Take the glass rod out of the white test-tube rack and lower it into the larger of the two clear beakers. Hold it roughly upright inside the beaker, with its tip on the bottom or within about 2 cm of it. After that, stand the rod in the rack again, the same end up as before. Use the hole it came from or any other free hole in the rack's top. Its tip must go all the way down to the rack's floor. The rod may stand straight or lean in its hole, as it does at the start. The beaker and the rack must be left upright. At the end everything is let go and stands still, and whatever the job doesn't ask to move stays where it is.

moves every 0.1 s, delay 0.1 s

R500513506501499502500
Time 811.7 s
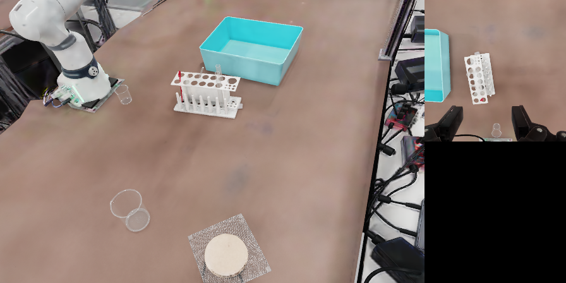C549 R479573422494600506459503409064e376515468

R501525513501498504500
R501538519502497506492
R503545523502497507492
R503547524501497507492
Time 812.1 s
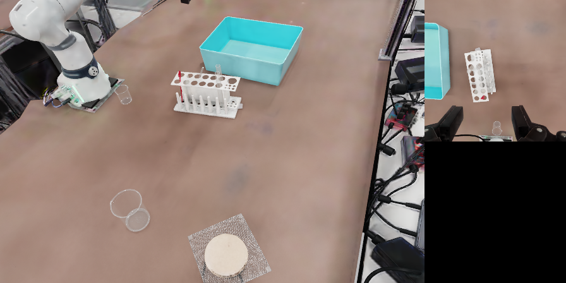C549 R479581426489599508461503408056e378515468

R502534517501499505500
R501532517500499505495
R500532517500499505495
R500537519500498505495
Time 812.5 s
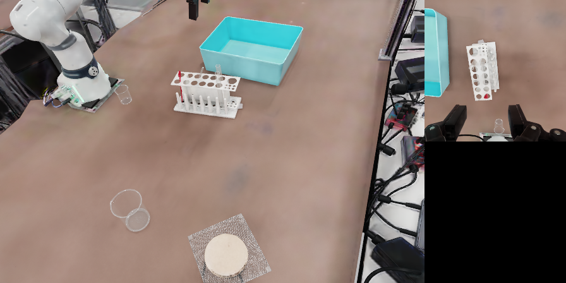C549 R480592432482598509463502407051e381516468

R501530515500499504500
R501533516500499505495
R501535517500498505495
R501539519501498506495
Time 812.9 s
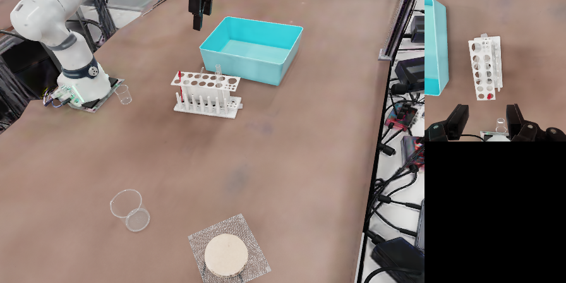C549 R480602437477597510466502406046e384517468

R501531515500499505500
R501533515500499505495
R501535516500499505495
R500539518500498505495
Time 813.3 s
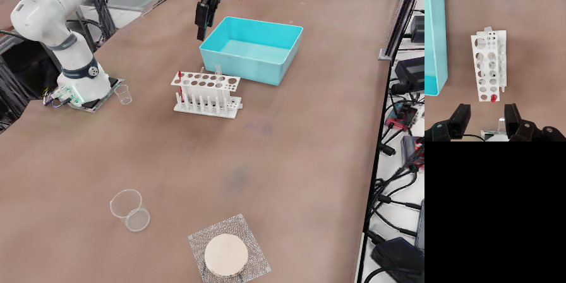C549 R480613442471595511468501405041e389519467

R499531515500499504500
R498533515500499504500
R497533514500499504500
R497533514500499503500
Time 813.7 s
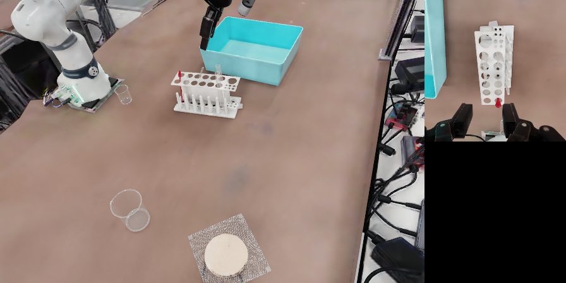C549 R480623447466593512470501405041e393520467

R497532513500499503500
R498522509
R497517507499500501495
R497514505499501501495
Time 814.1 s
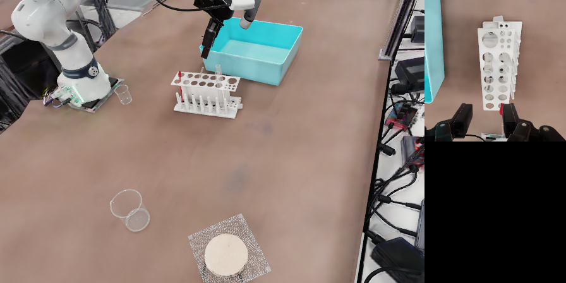C549 R479632450463592512472501404041e396522467

R496513505499501500495
R496512505
R497511504
R497510504499501500500
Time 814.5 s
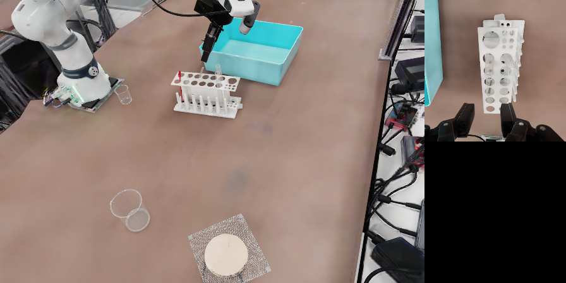C549 R478636451463592512472501404036e397522467

R497510504
R497510505499500501500
R498509504
R499506504
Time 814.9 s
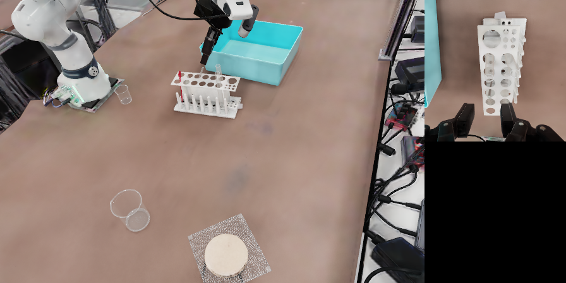C549 R477638451462592512472501404036e397522467

R500504502
R500502501
hold
hold
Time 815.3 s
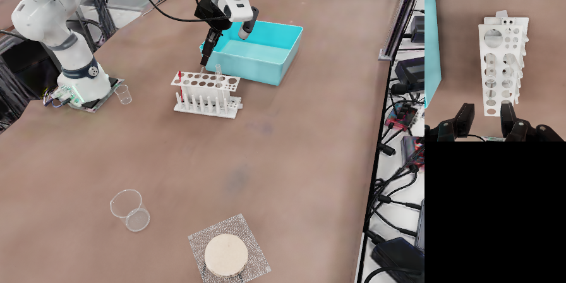C549 R477639452461591512472501404036e398523467

hold
hold
hold
hold
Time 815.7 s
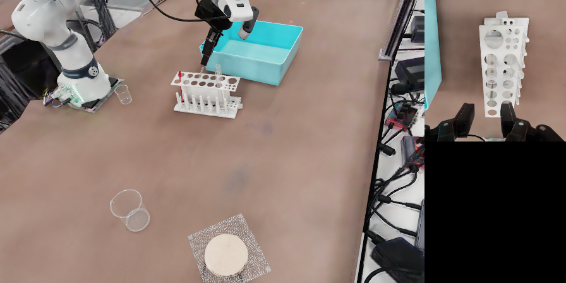C549 R477639452462592512471500404036e398523467

R499499498
R499499498
R494509499
R490518500500501500500
R490517500
R489519501
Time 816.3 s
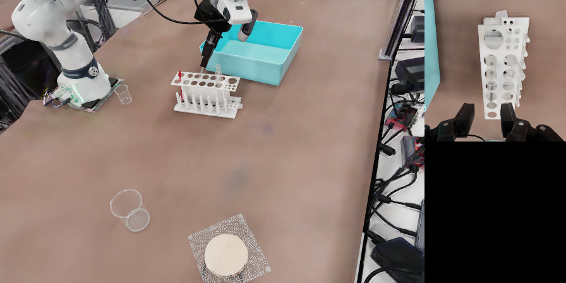C549 R476642452462592511471500404036e398523467

R490518501
R491518500
R493513500
R494512500
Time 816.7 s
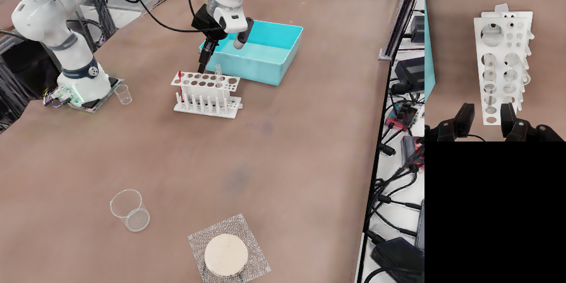C549 R473648453462592511471500404036e398523467

R496510500
R496510500
R496510500
R496510500
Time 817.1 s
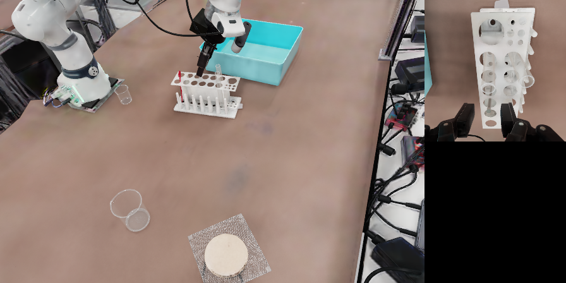C549 R472651454462592511471500404036e398523467

R497510500
R497509500
R499507499
R500505499
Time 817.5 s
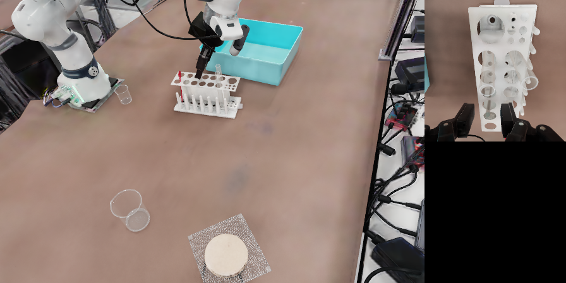C549 R471653454462592511471500404036e398523467

R501503499
R501502499
R501502499
R501502499
R502502499
R502501499
R502501499
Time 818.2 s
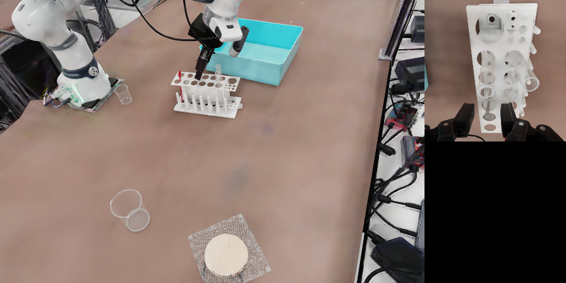C549 R470654454462592511471500404036e398523467

R502500500
R502499500
R502499500
R502498500
R502499500
hold
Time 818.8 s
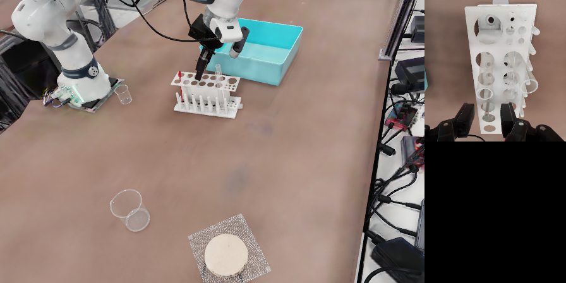C549 R471654453462592511470500404036e399523466

hold
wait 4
R499499502
R499499502
R499499502501500500464
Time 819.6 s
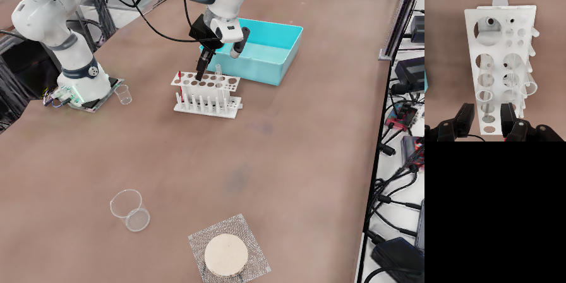C549 R471654453462592511470500404036e399523466

R499498502501500500464
R499498501501500500465
R500498501500500500477
R500499501500500500488
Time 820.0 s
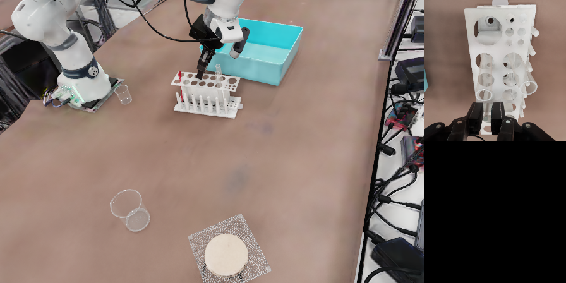C549 R471654453462592511470500404006e399523466

R500499501500500500493
R500499501500500500494
R500499501500500500494
R499492502
R498485502
R499477501500500497493
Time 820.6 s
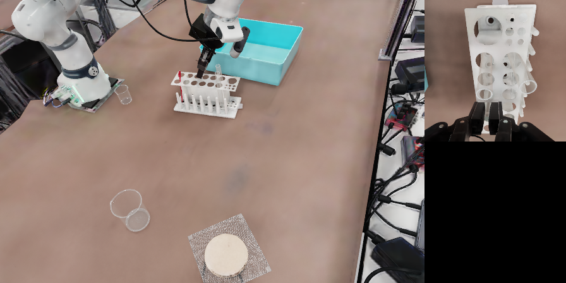C549 R471653453461591512470500404006e398523467

R500471500499500494493
R500465500498500491493
R498461500497500489493
R494458501496500488493
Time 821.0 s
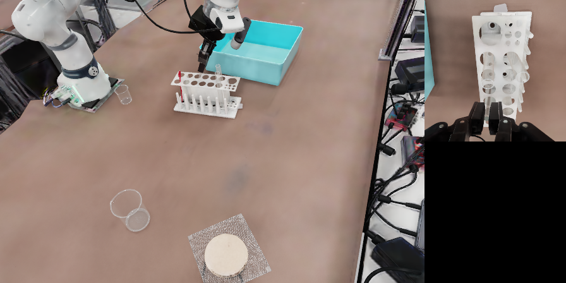C549 R473646453466593511470500405006e394521468

R491457502496500487493
R490456502495500485493
R490455502495500484493
R490452502494500483493
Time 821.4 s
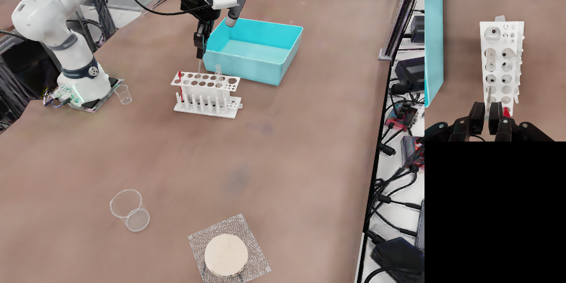C549 R474631453478597507471500404006e380516471

R490448502494500482493
R486450488494500483493
R482453474494500484493
R478469460496500488493
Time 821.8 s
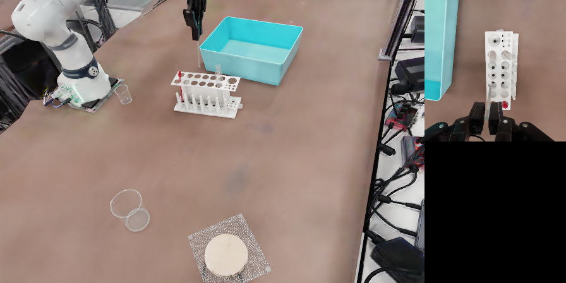C549 R473615452492600503470501404006e365514475

R476484451496500492493
R476496447497500495493
R483503460496499497493
R484506461496498498493
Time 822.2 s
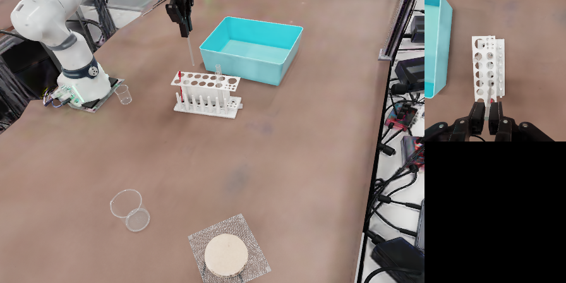C549 R467609439499600504469504405006e356513476

R483505459495498498493
R481504453495498499493
R484503461495498499493
R483503459496499499493
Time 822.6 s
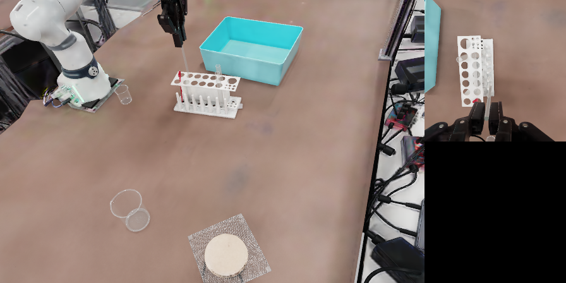C549 R463610430499600504469503405006e356514475

R483502457495498499493
R481502451495498499493
R485502460495498499493
R485502458496498499493
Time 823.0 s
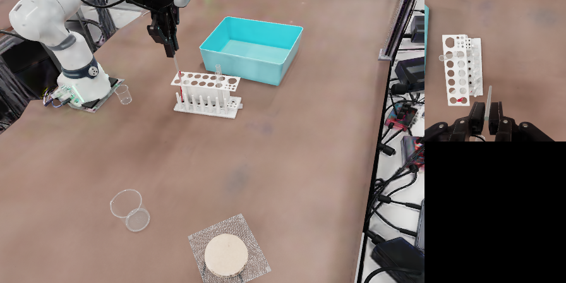C549 R458610419500600504469504405006e355514474

R486502456496498500493
R484502450495498500493
R488502458495499501493
R489502455495499501493
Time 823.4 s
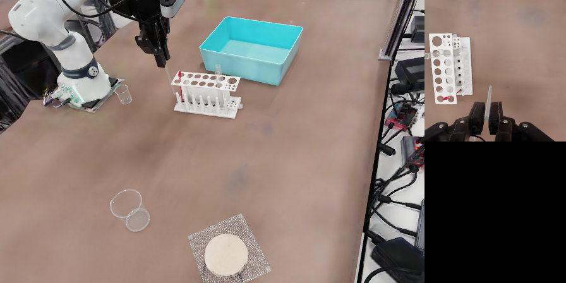C549 R453610409501600504469504405006e355514473

R489503453496498501493
R487503447496498501493
R489503455496498502493
R488503453496499502493
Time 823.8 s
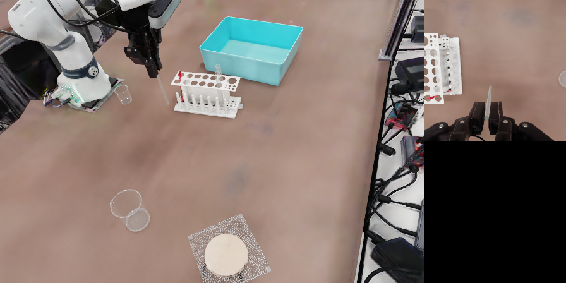C549 R449610398502600504469504405006e357514471

R488503452495498502493
R486503447496498502493
R488503456496498502493
R487503454496499502493
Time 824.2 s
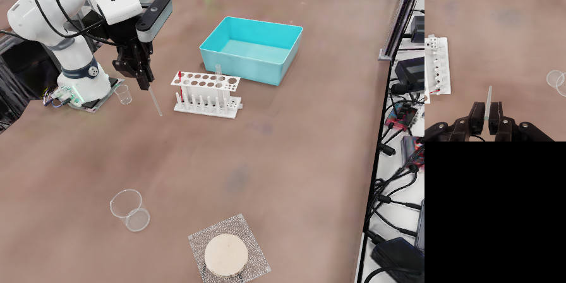C549 R445610387502600504470504405006e360514469

R487503453496499502494
R486503448496499502494
R489503457497499502494
R489503456497499502493
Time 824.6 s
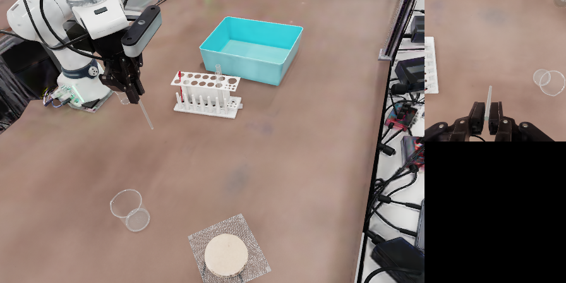C549 R441610378501600503469503405006e363514466

R489503454497498502494
R487503450
R490503460
R490504459
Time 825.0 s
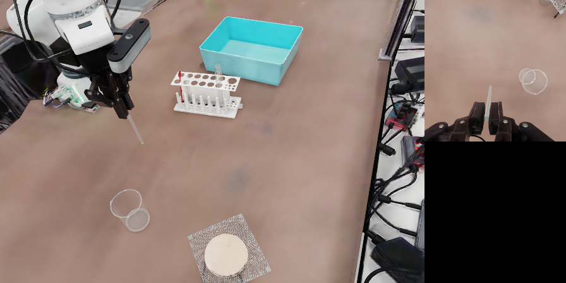C549 R436610365500600500470500405006e367515462

R491504457
R489504452
R491504461
R490508459
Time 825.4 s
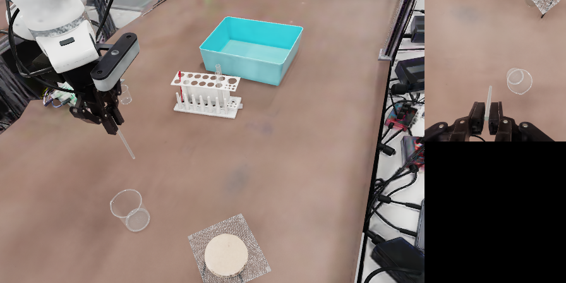C549 R432611354501600500470500404006e372516457

R490511461
R490511462
R490511463
R493508472
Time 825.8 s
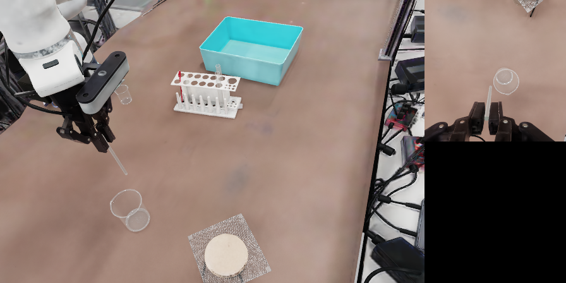C549 R429613345500600500470500404006e377518452

R496510479
R498512484
R498513487
R498512487
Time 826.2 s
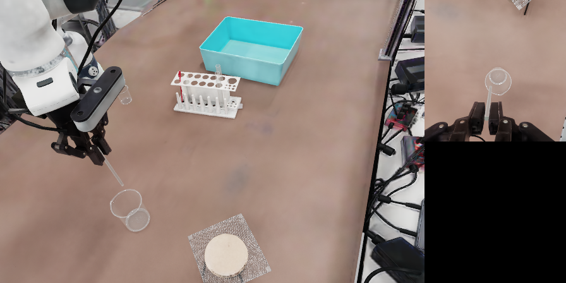C549 R428616341500600501471501404006e380520449

R498511486
R498510485
R498510485
R498511485
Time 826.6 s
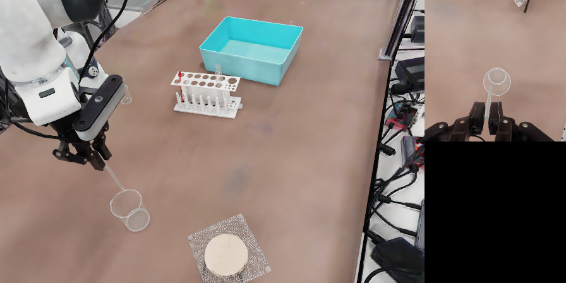C549 R427619340499600501471501404006e381521448

R499509487
R500506488
R500504490
R500502490
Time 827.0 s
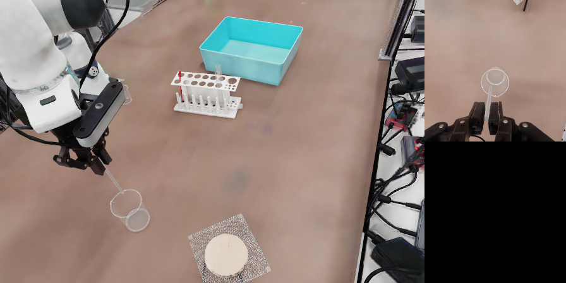C549 R427621339499600502471501404006e382522447

R500502491
R500502491
R500502492
R500502494
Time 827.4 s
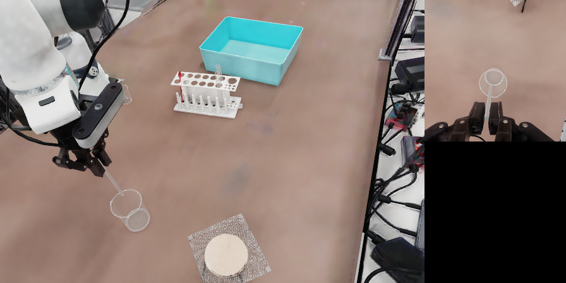C549 R426621338500600500471500404006e382522447

R500501497
hold
hold
hold
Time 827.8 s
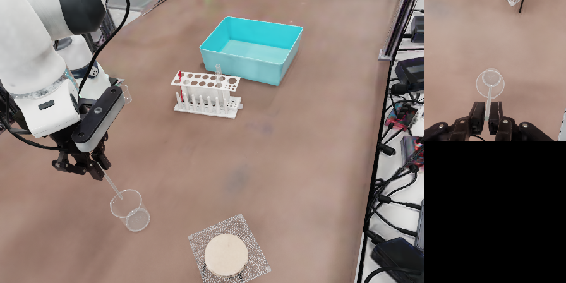C549 R426621336499600500471500404006e383522446

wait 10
R500510502
R500521503
R500535503
R500546503500500501494
R500551502
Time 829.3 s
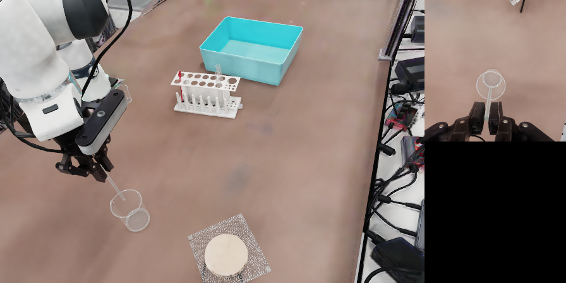C549 R427625337500600500471500404006e384523446

R501549501
R502537500
R501531500
R501525500
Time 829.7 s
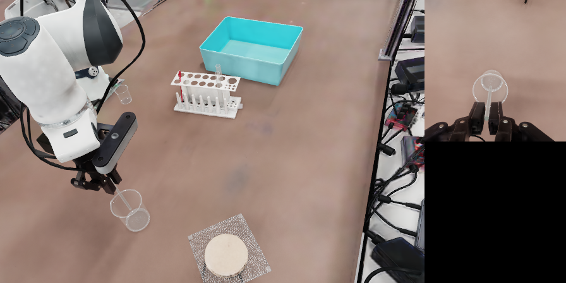C549 R427639337498600500471499404006e387525443

R501523501
R500519501
R500518501
R500516501
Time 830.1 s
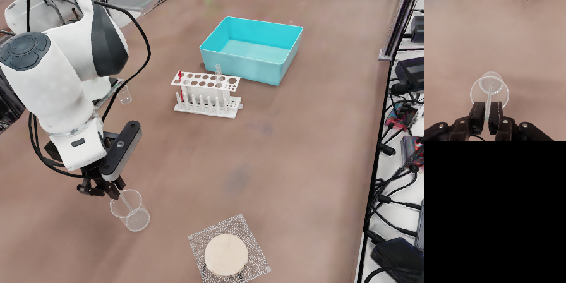C549 R427643337498600500471499404006e389526442

R500516501
R500516501
R500517501
R499516501
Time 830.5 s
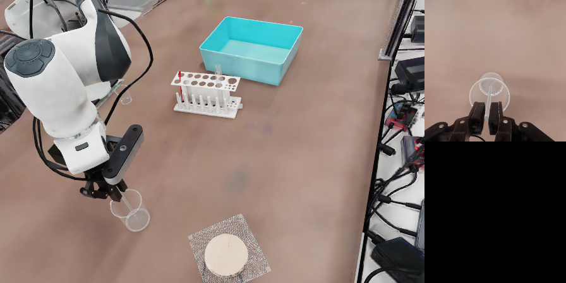C549 R427646337498600500471499404006e390527441

R499513501
R499510500
R499508500
R500507500
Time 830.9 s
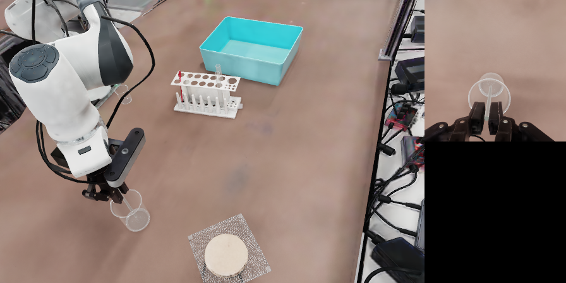C549 R427648337498600500471499404006e391528441

R500506501
R500506501
R499506501
R499505500
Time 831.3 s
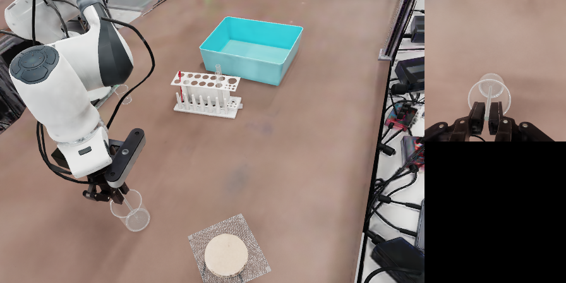C549 R427649337499600500471499404006e390528440

R499503500
hold
hold
hold
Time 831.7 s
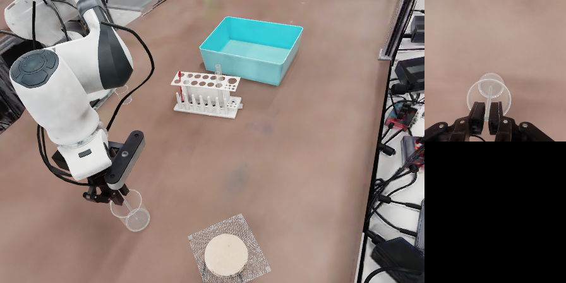C549 R426650337499600500471499404006e390528440

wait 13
R501485500
R501471500
R500451501
R498435503
R496425503
R493422503501501503494
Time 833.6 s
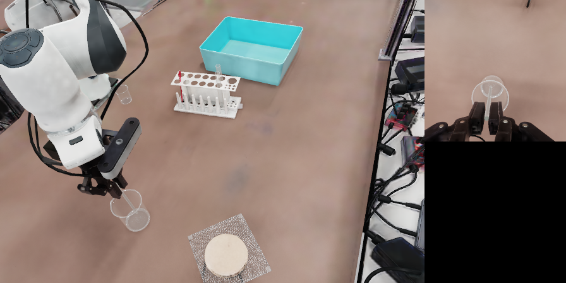C549 R429635337502600500472501404006e386525443

R495429514500502504494
R498436523500502505494
R502456535499502506494
R505471542499502506494
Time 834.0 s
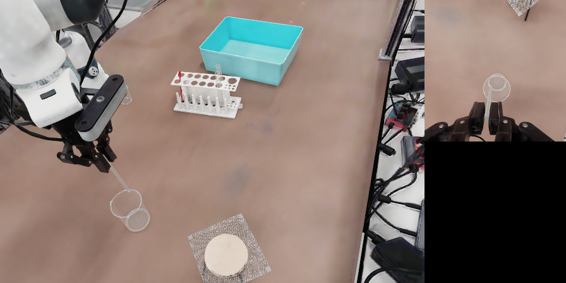C549 R430617340503600501472502404006e381521448

R505484544499502505494
R504494548500502505494
R502499550500502505494
R501500548499502505494
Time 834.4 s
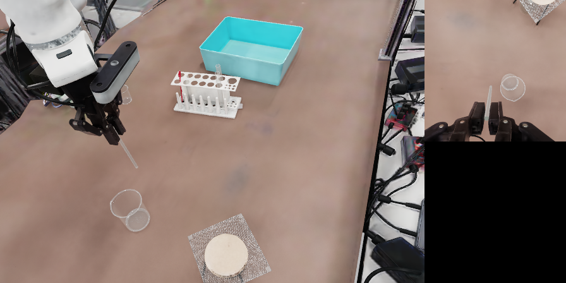C549 R437611354502600502472502404006e375517456

R501499549498502504494
R502498549498502504494
R502498547497502503494
R503498546497502503494
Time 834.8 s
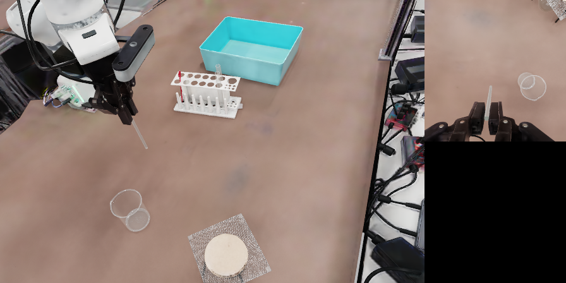C549 R441611368501600503472503404006e369515461

R504498546496502503494
R504498544496502503494
R504498543496502503494
R504498543496502502494
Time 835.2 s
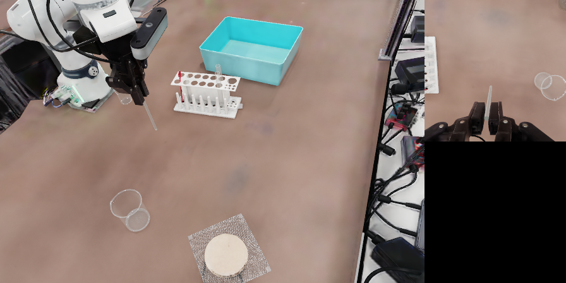C549 R445611383501600504472504404006e364514466

R504499541495502502494
R504499542495502502494
R505499542495502502494
R505498541495502502494
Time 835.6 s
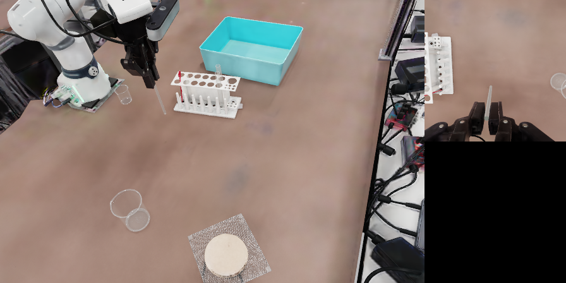C549 R450611397501600504472504404006e360514470

R505498541495502502494
R505498540495502502494
R505498540495502502494
R506498540495502502494
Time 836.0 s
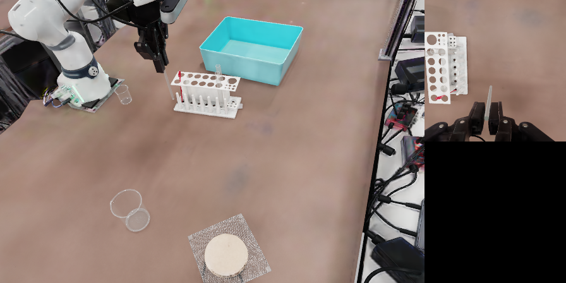C549 R455611411500600504473504404006e356514473

R507498541496502502494
R507498541496502501494
R507498542496503501494
R508498543497503501494
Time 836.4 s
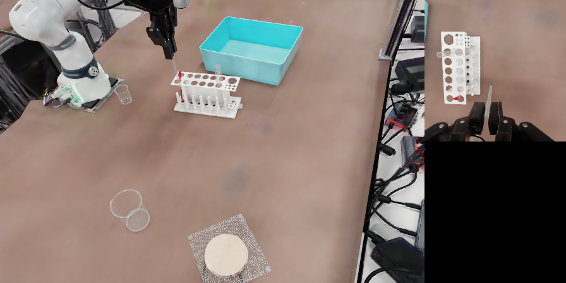C549 R459611424499600502473502404006e354514475

R509498544497503500494
R509500545498503500494
R510502545499503500494
R510504545499503500494
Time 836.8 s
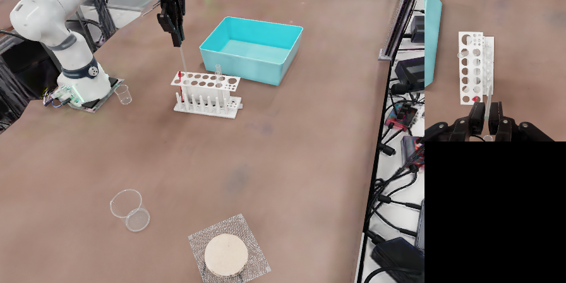C549 R463611438498600501473501404006e354514477

R506503531499503500494
R506511528499504499494
R506517524499504499494
R507521524499504499494
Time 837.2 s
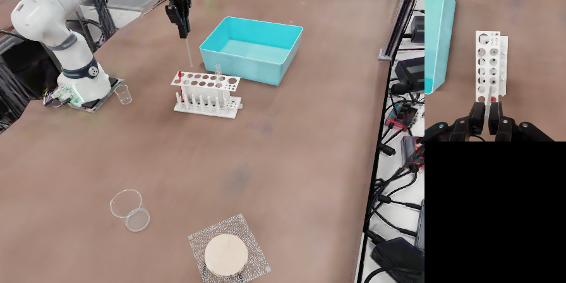C549 R466613448499600501473501404006e354514478

R506521523499503500494
R505521516499503500494
R504521508499503501494
R503520503499503501494
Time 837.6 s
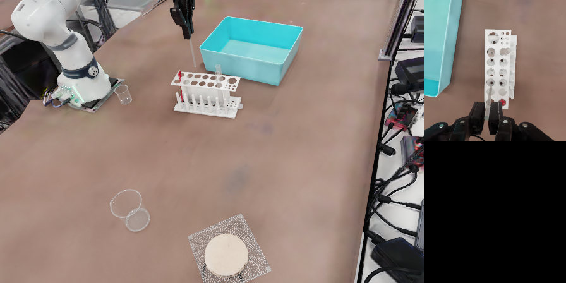C549 R467619454499600501473501404006e355514478

R503518501499503501494
R503515500499503500494
R503514501499503500494
R502513501499503500494
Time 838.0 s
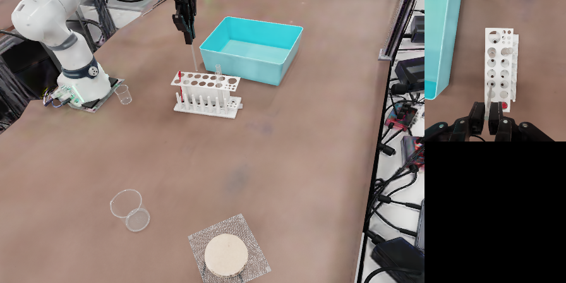C549 R468623454499600501473501404006e357513478

R502513501499503500494
R502510501499503501494
R502508501499503501494
R502505501499503501494
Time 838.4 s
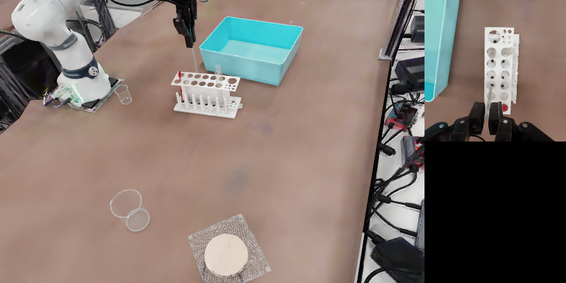C549 R468625454499600501473501404006e357513477

R502504501499503500494
R502503501499503500494
R502503501499503500494
R502503501
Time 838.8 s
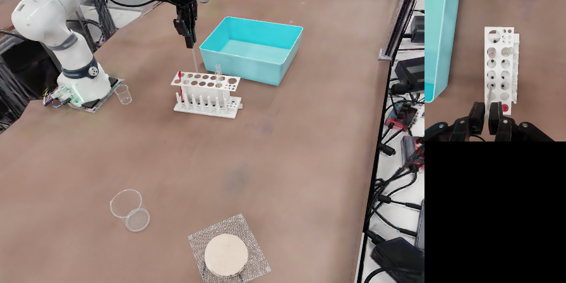C549 R468626455499600501472501404006e358513477

R501502500
R501502499
hold
R500500498
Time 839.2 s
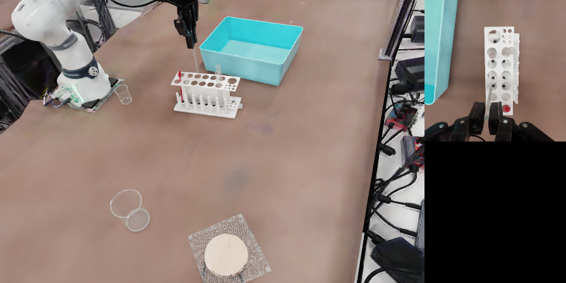C549 R468627455499600501470500405006e359513477

R500499498
R500499498
R500499498
R500499498
R500499498
R500499498
R500499498
R500499498
R500499498
R500499498
R500499499
hold
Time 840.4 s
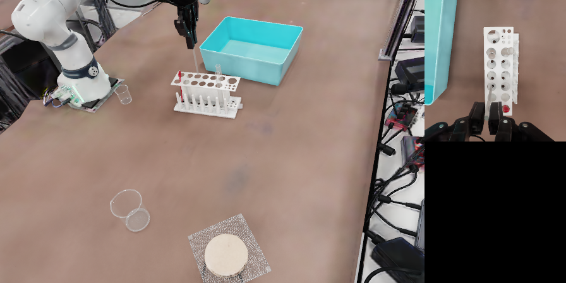C549 R468627455499600500471500404006e359513477

hold
R501501499
R501504499
R502505499500500499494
R501509499
R500512499
R498513500
R498514500
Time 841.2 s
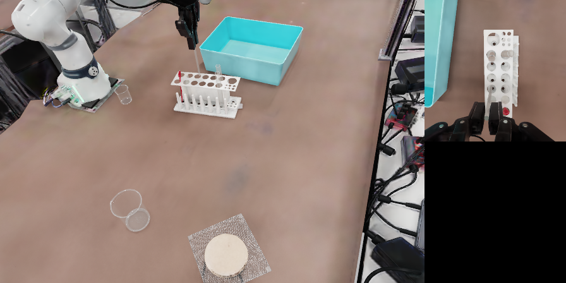C549 R469628454500600500471500404006e359513477

R498515500
R498513500
R497514500
R497514500
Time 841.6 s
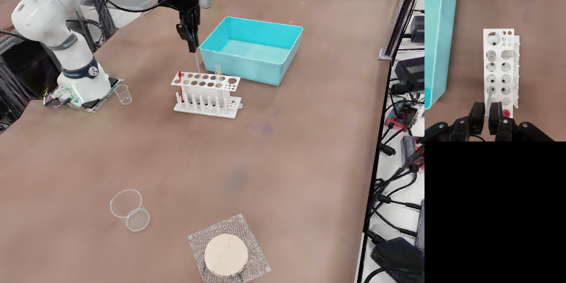C549 R469630454500600500471500404006e361513477

R497513500
R497513500
R497514500
R497513500
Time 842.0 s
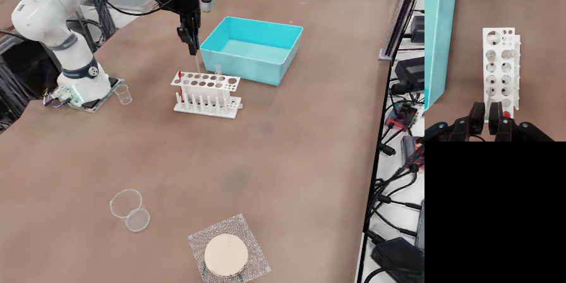C549 R469632454500600500471500404006e362513476

R497514500
R497514500
R497513500
R497514500
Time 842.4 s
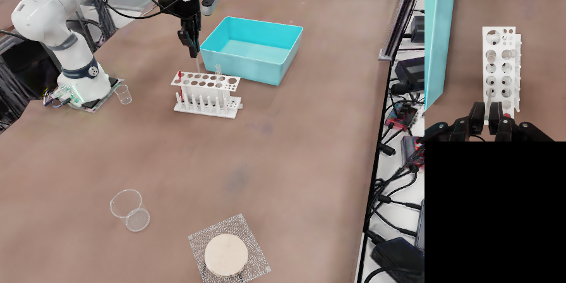C549 R469635454500600500471500404006e363513476

R497514500
R497513500
R497514500
R497514500
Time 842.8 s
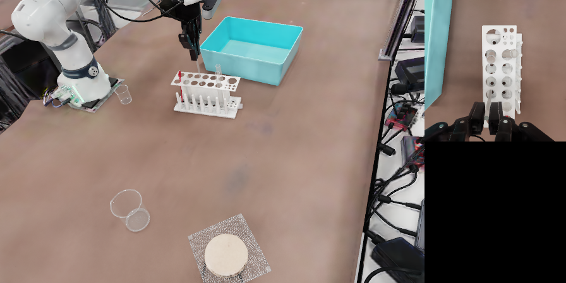C549 R469638454500600500471500404006e364513476

R497513500
R497514500
R496514500
R496513500
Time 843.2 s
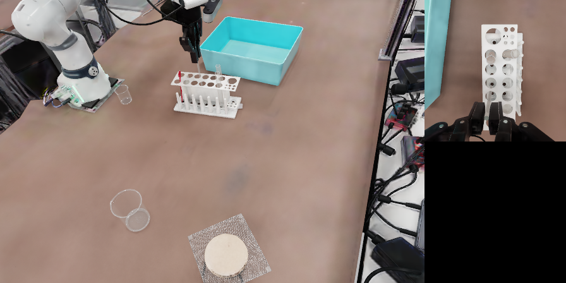C549 R469640454500600500471500404006e366514475

R496514500
R496514500
R497513500
R497514500
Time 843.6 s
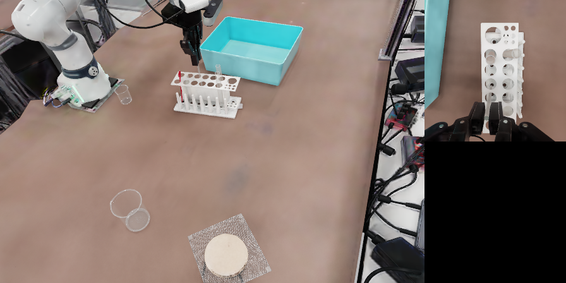C549 R469642454500600500471500404006e367514475

R497514500
R496513500
R496514501
R496514501
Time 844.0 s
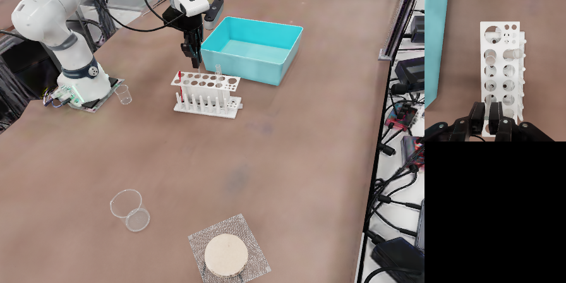C549 R469645454500600500471500404006e369514474

R496513500
R496513500
R496514500
R496513500
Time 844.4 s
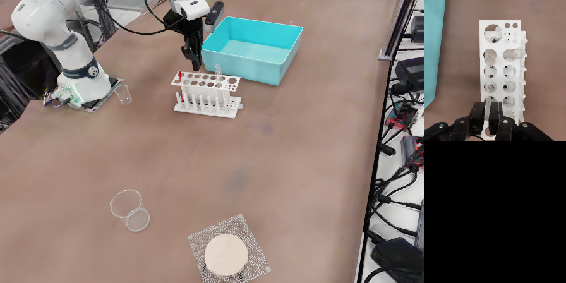C549 R469648454500600500471500404006e371514474

R496514500
R496514500
R496512500
R496513500
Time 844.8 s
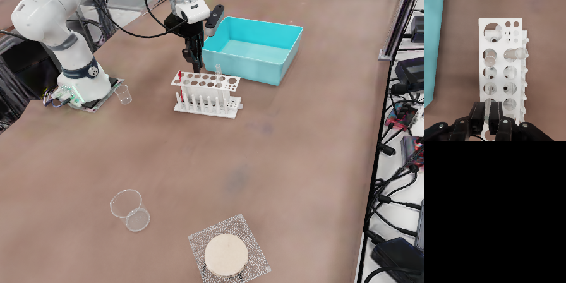C549 R469650454500600500471500404006e372514474

R496513500
R496511500
R495509500
R495508500
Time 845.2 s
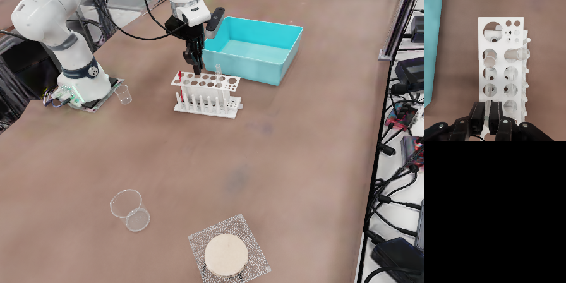C549 R470651454500600500471500404006e373514473

R495508500
R495508500
R495508500
R500500500
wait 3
R500500500500500500529
R500499500500500500529
R500498500500500500529
R500497500500500500521
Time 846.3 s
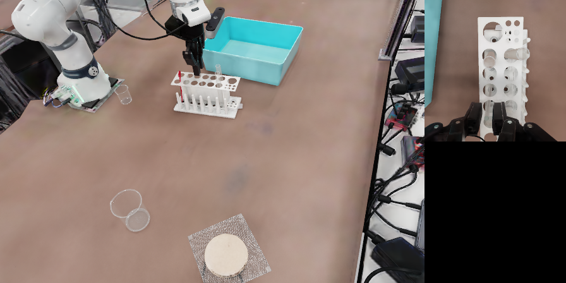C549 R470651454500600500471500404024e373514473

R500489500500500500512
R500480500
R499465500
R498453500
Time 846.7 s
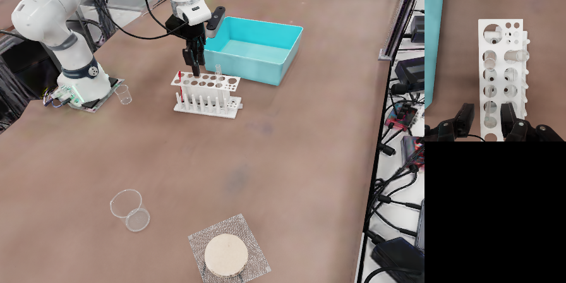C549 R470650454500600500471500404036e372514474

R496446501
R495444501
R494459502
R493474503
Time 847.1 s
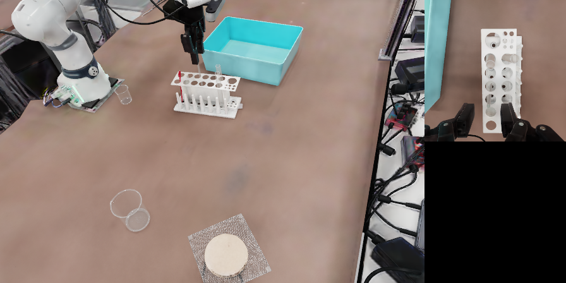C549 R471636454500600499471499404036e366514475

R494488503
R494495503
R495497503
R495497503
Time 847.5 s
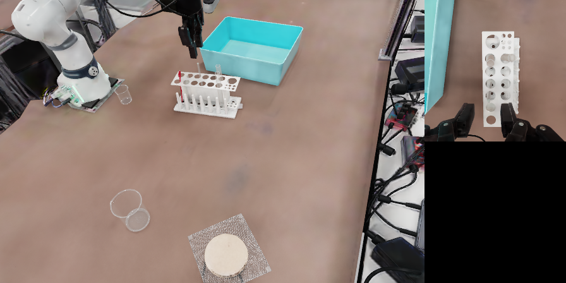C549 R471633454501600499471499404036e363513476

R496497503
R497497503
R498496503
R499497503
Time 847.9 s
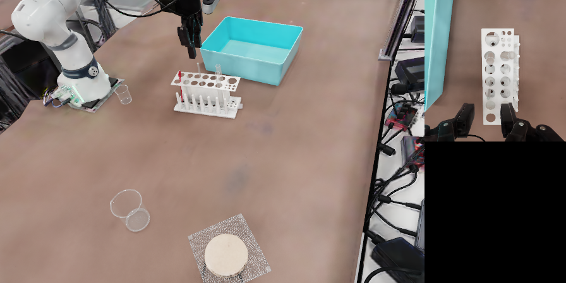C549 R470633454499600499471499404036e363513476

R499497503
R500499503
R500501503
R500502503
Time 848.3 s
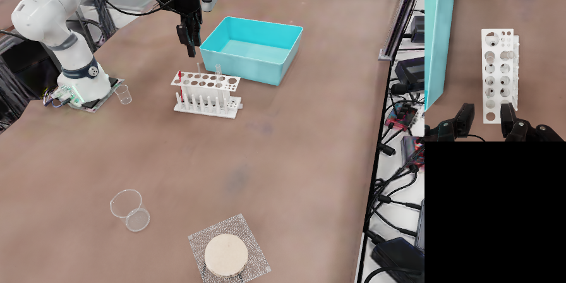C549 R470632454500600499471499404036e362513476

R499502502
R499502501
R499502500
hold
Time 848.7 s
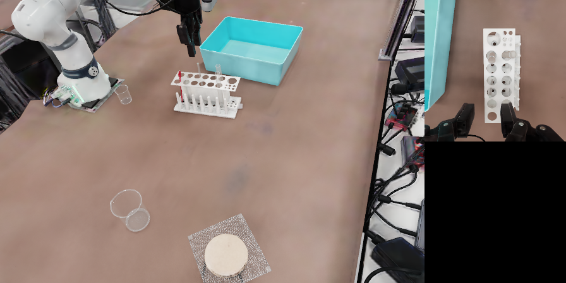C549 R470632455500600500471500404036e362513476

hold
hold
hold
hold
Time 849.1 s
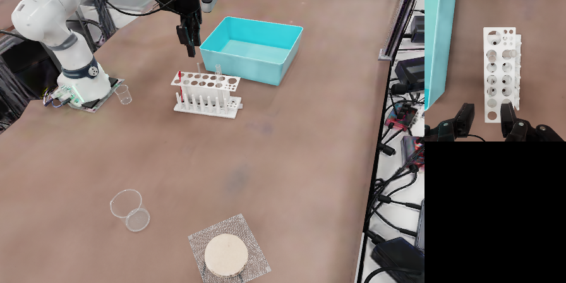C549 R469633455500600500471500404036e362513476

hold
hold
hold
hold
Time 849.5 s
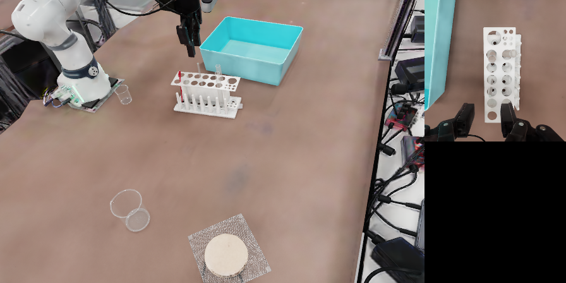C549 R469633455500600500471500404036e362513476

hold
hold
hold
hold
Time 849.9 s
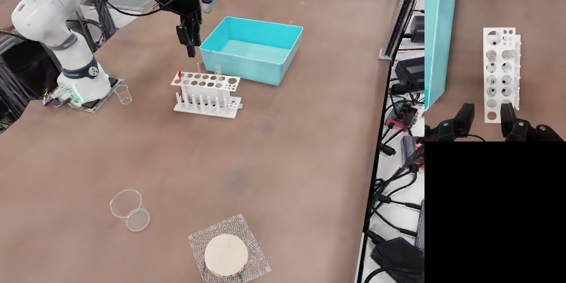C549 R469633454500600500471500404036e362513476

done
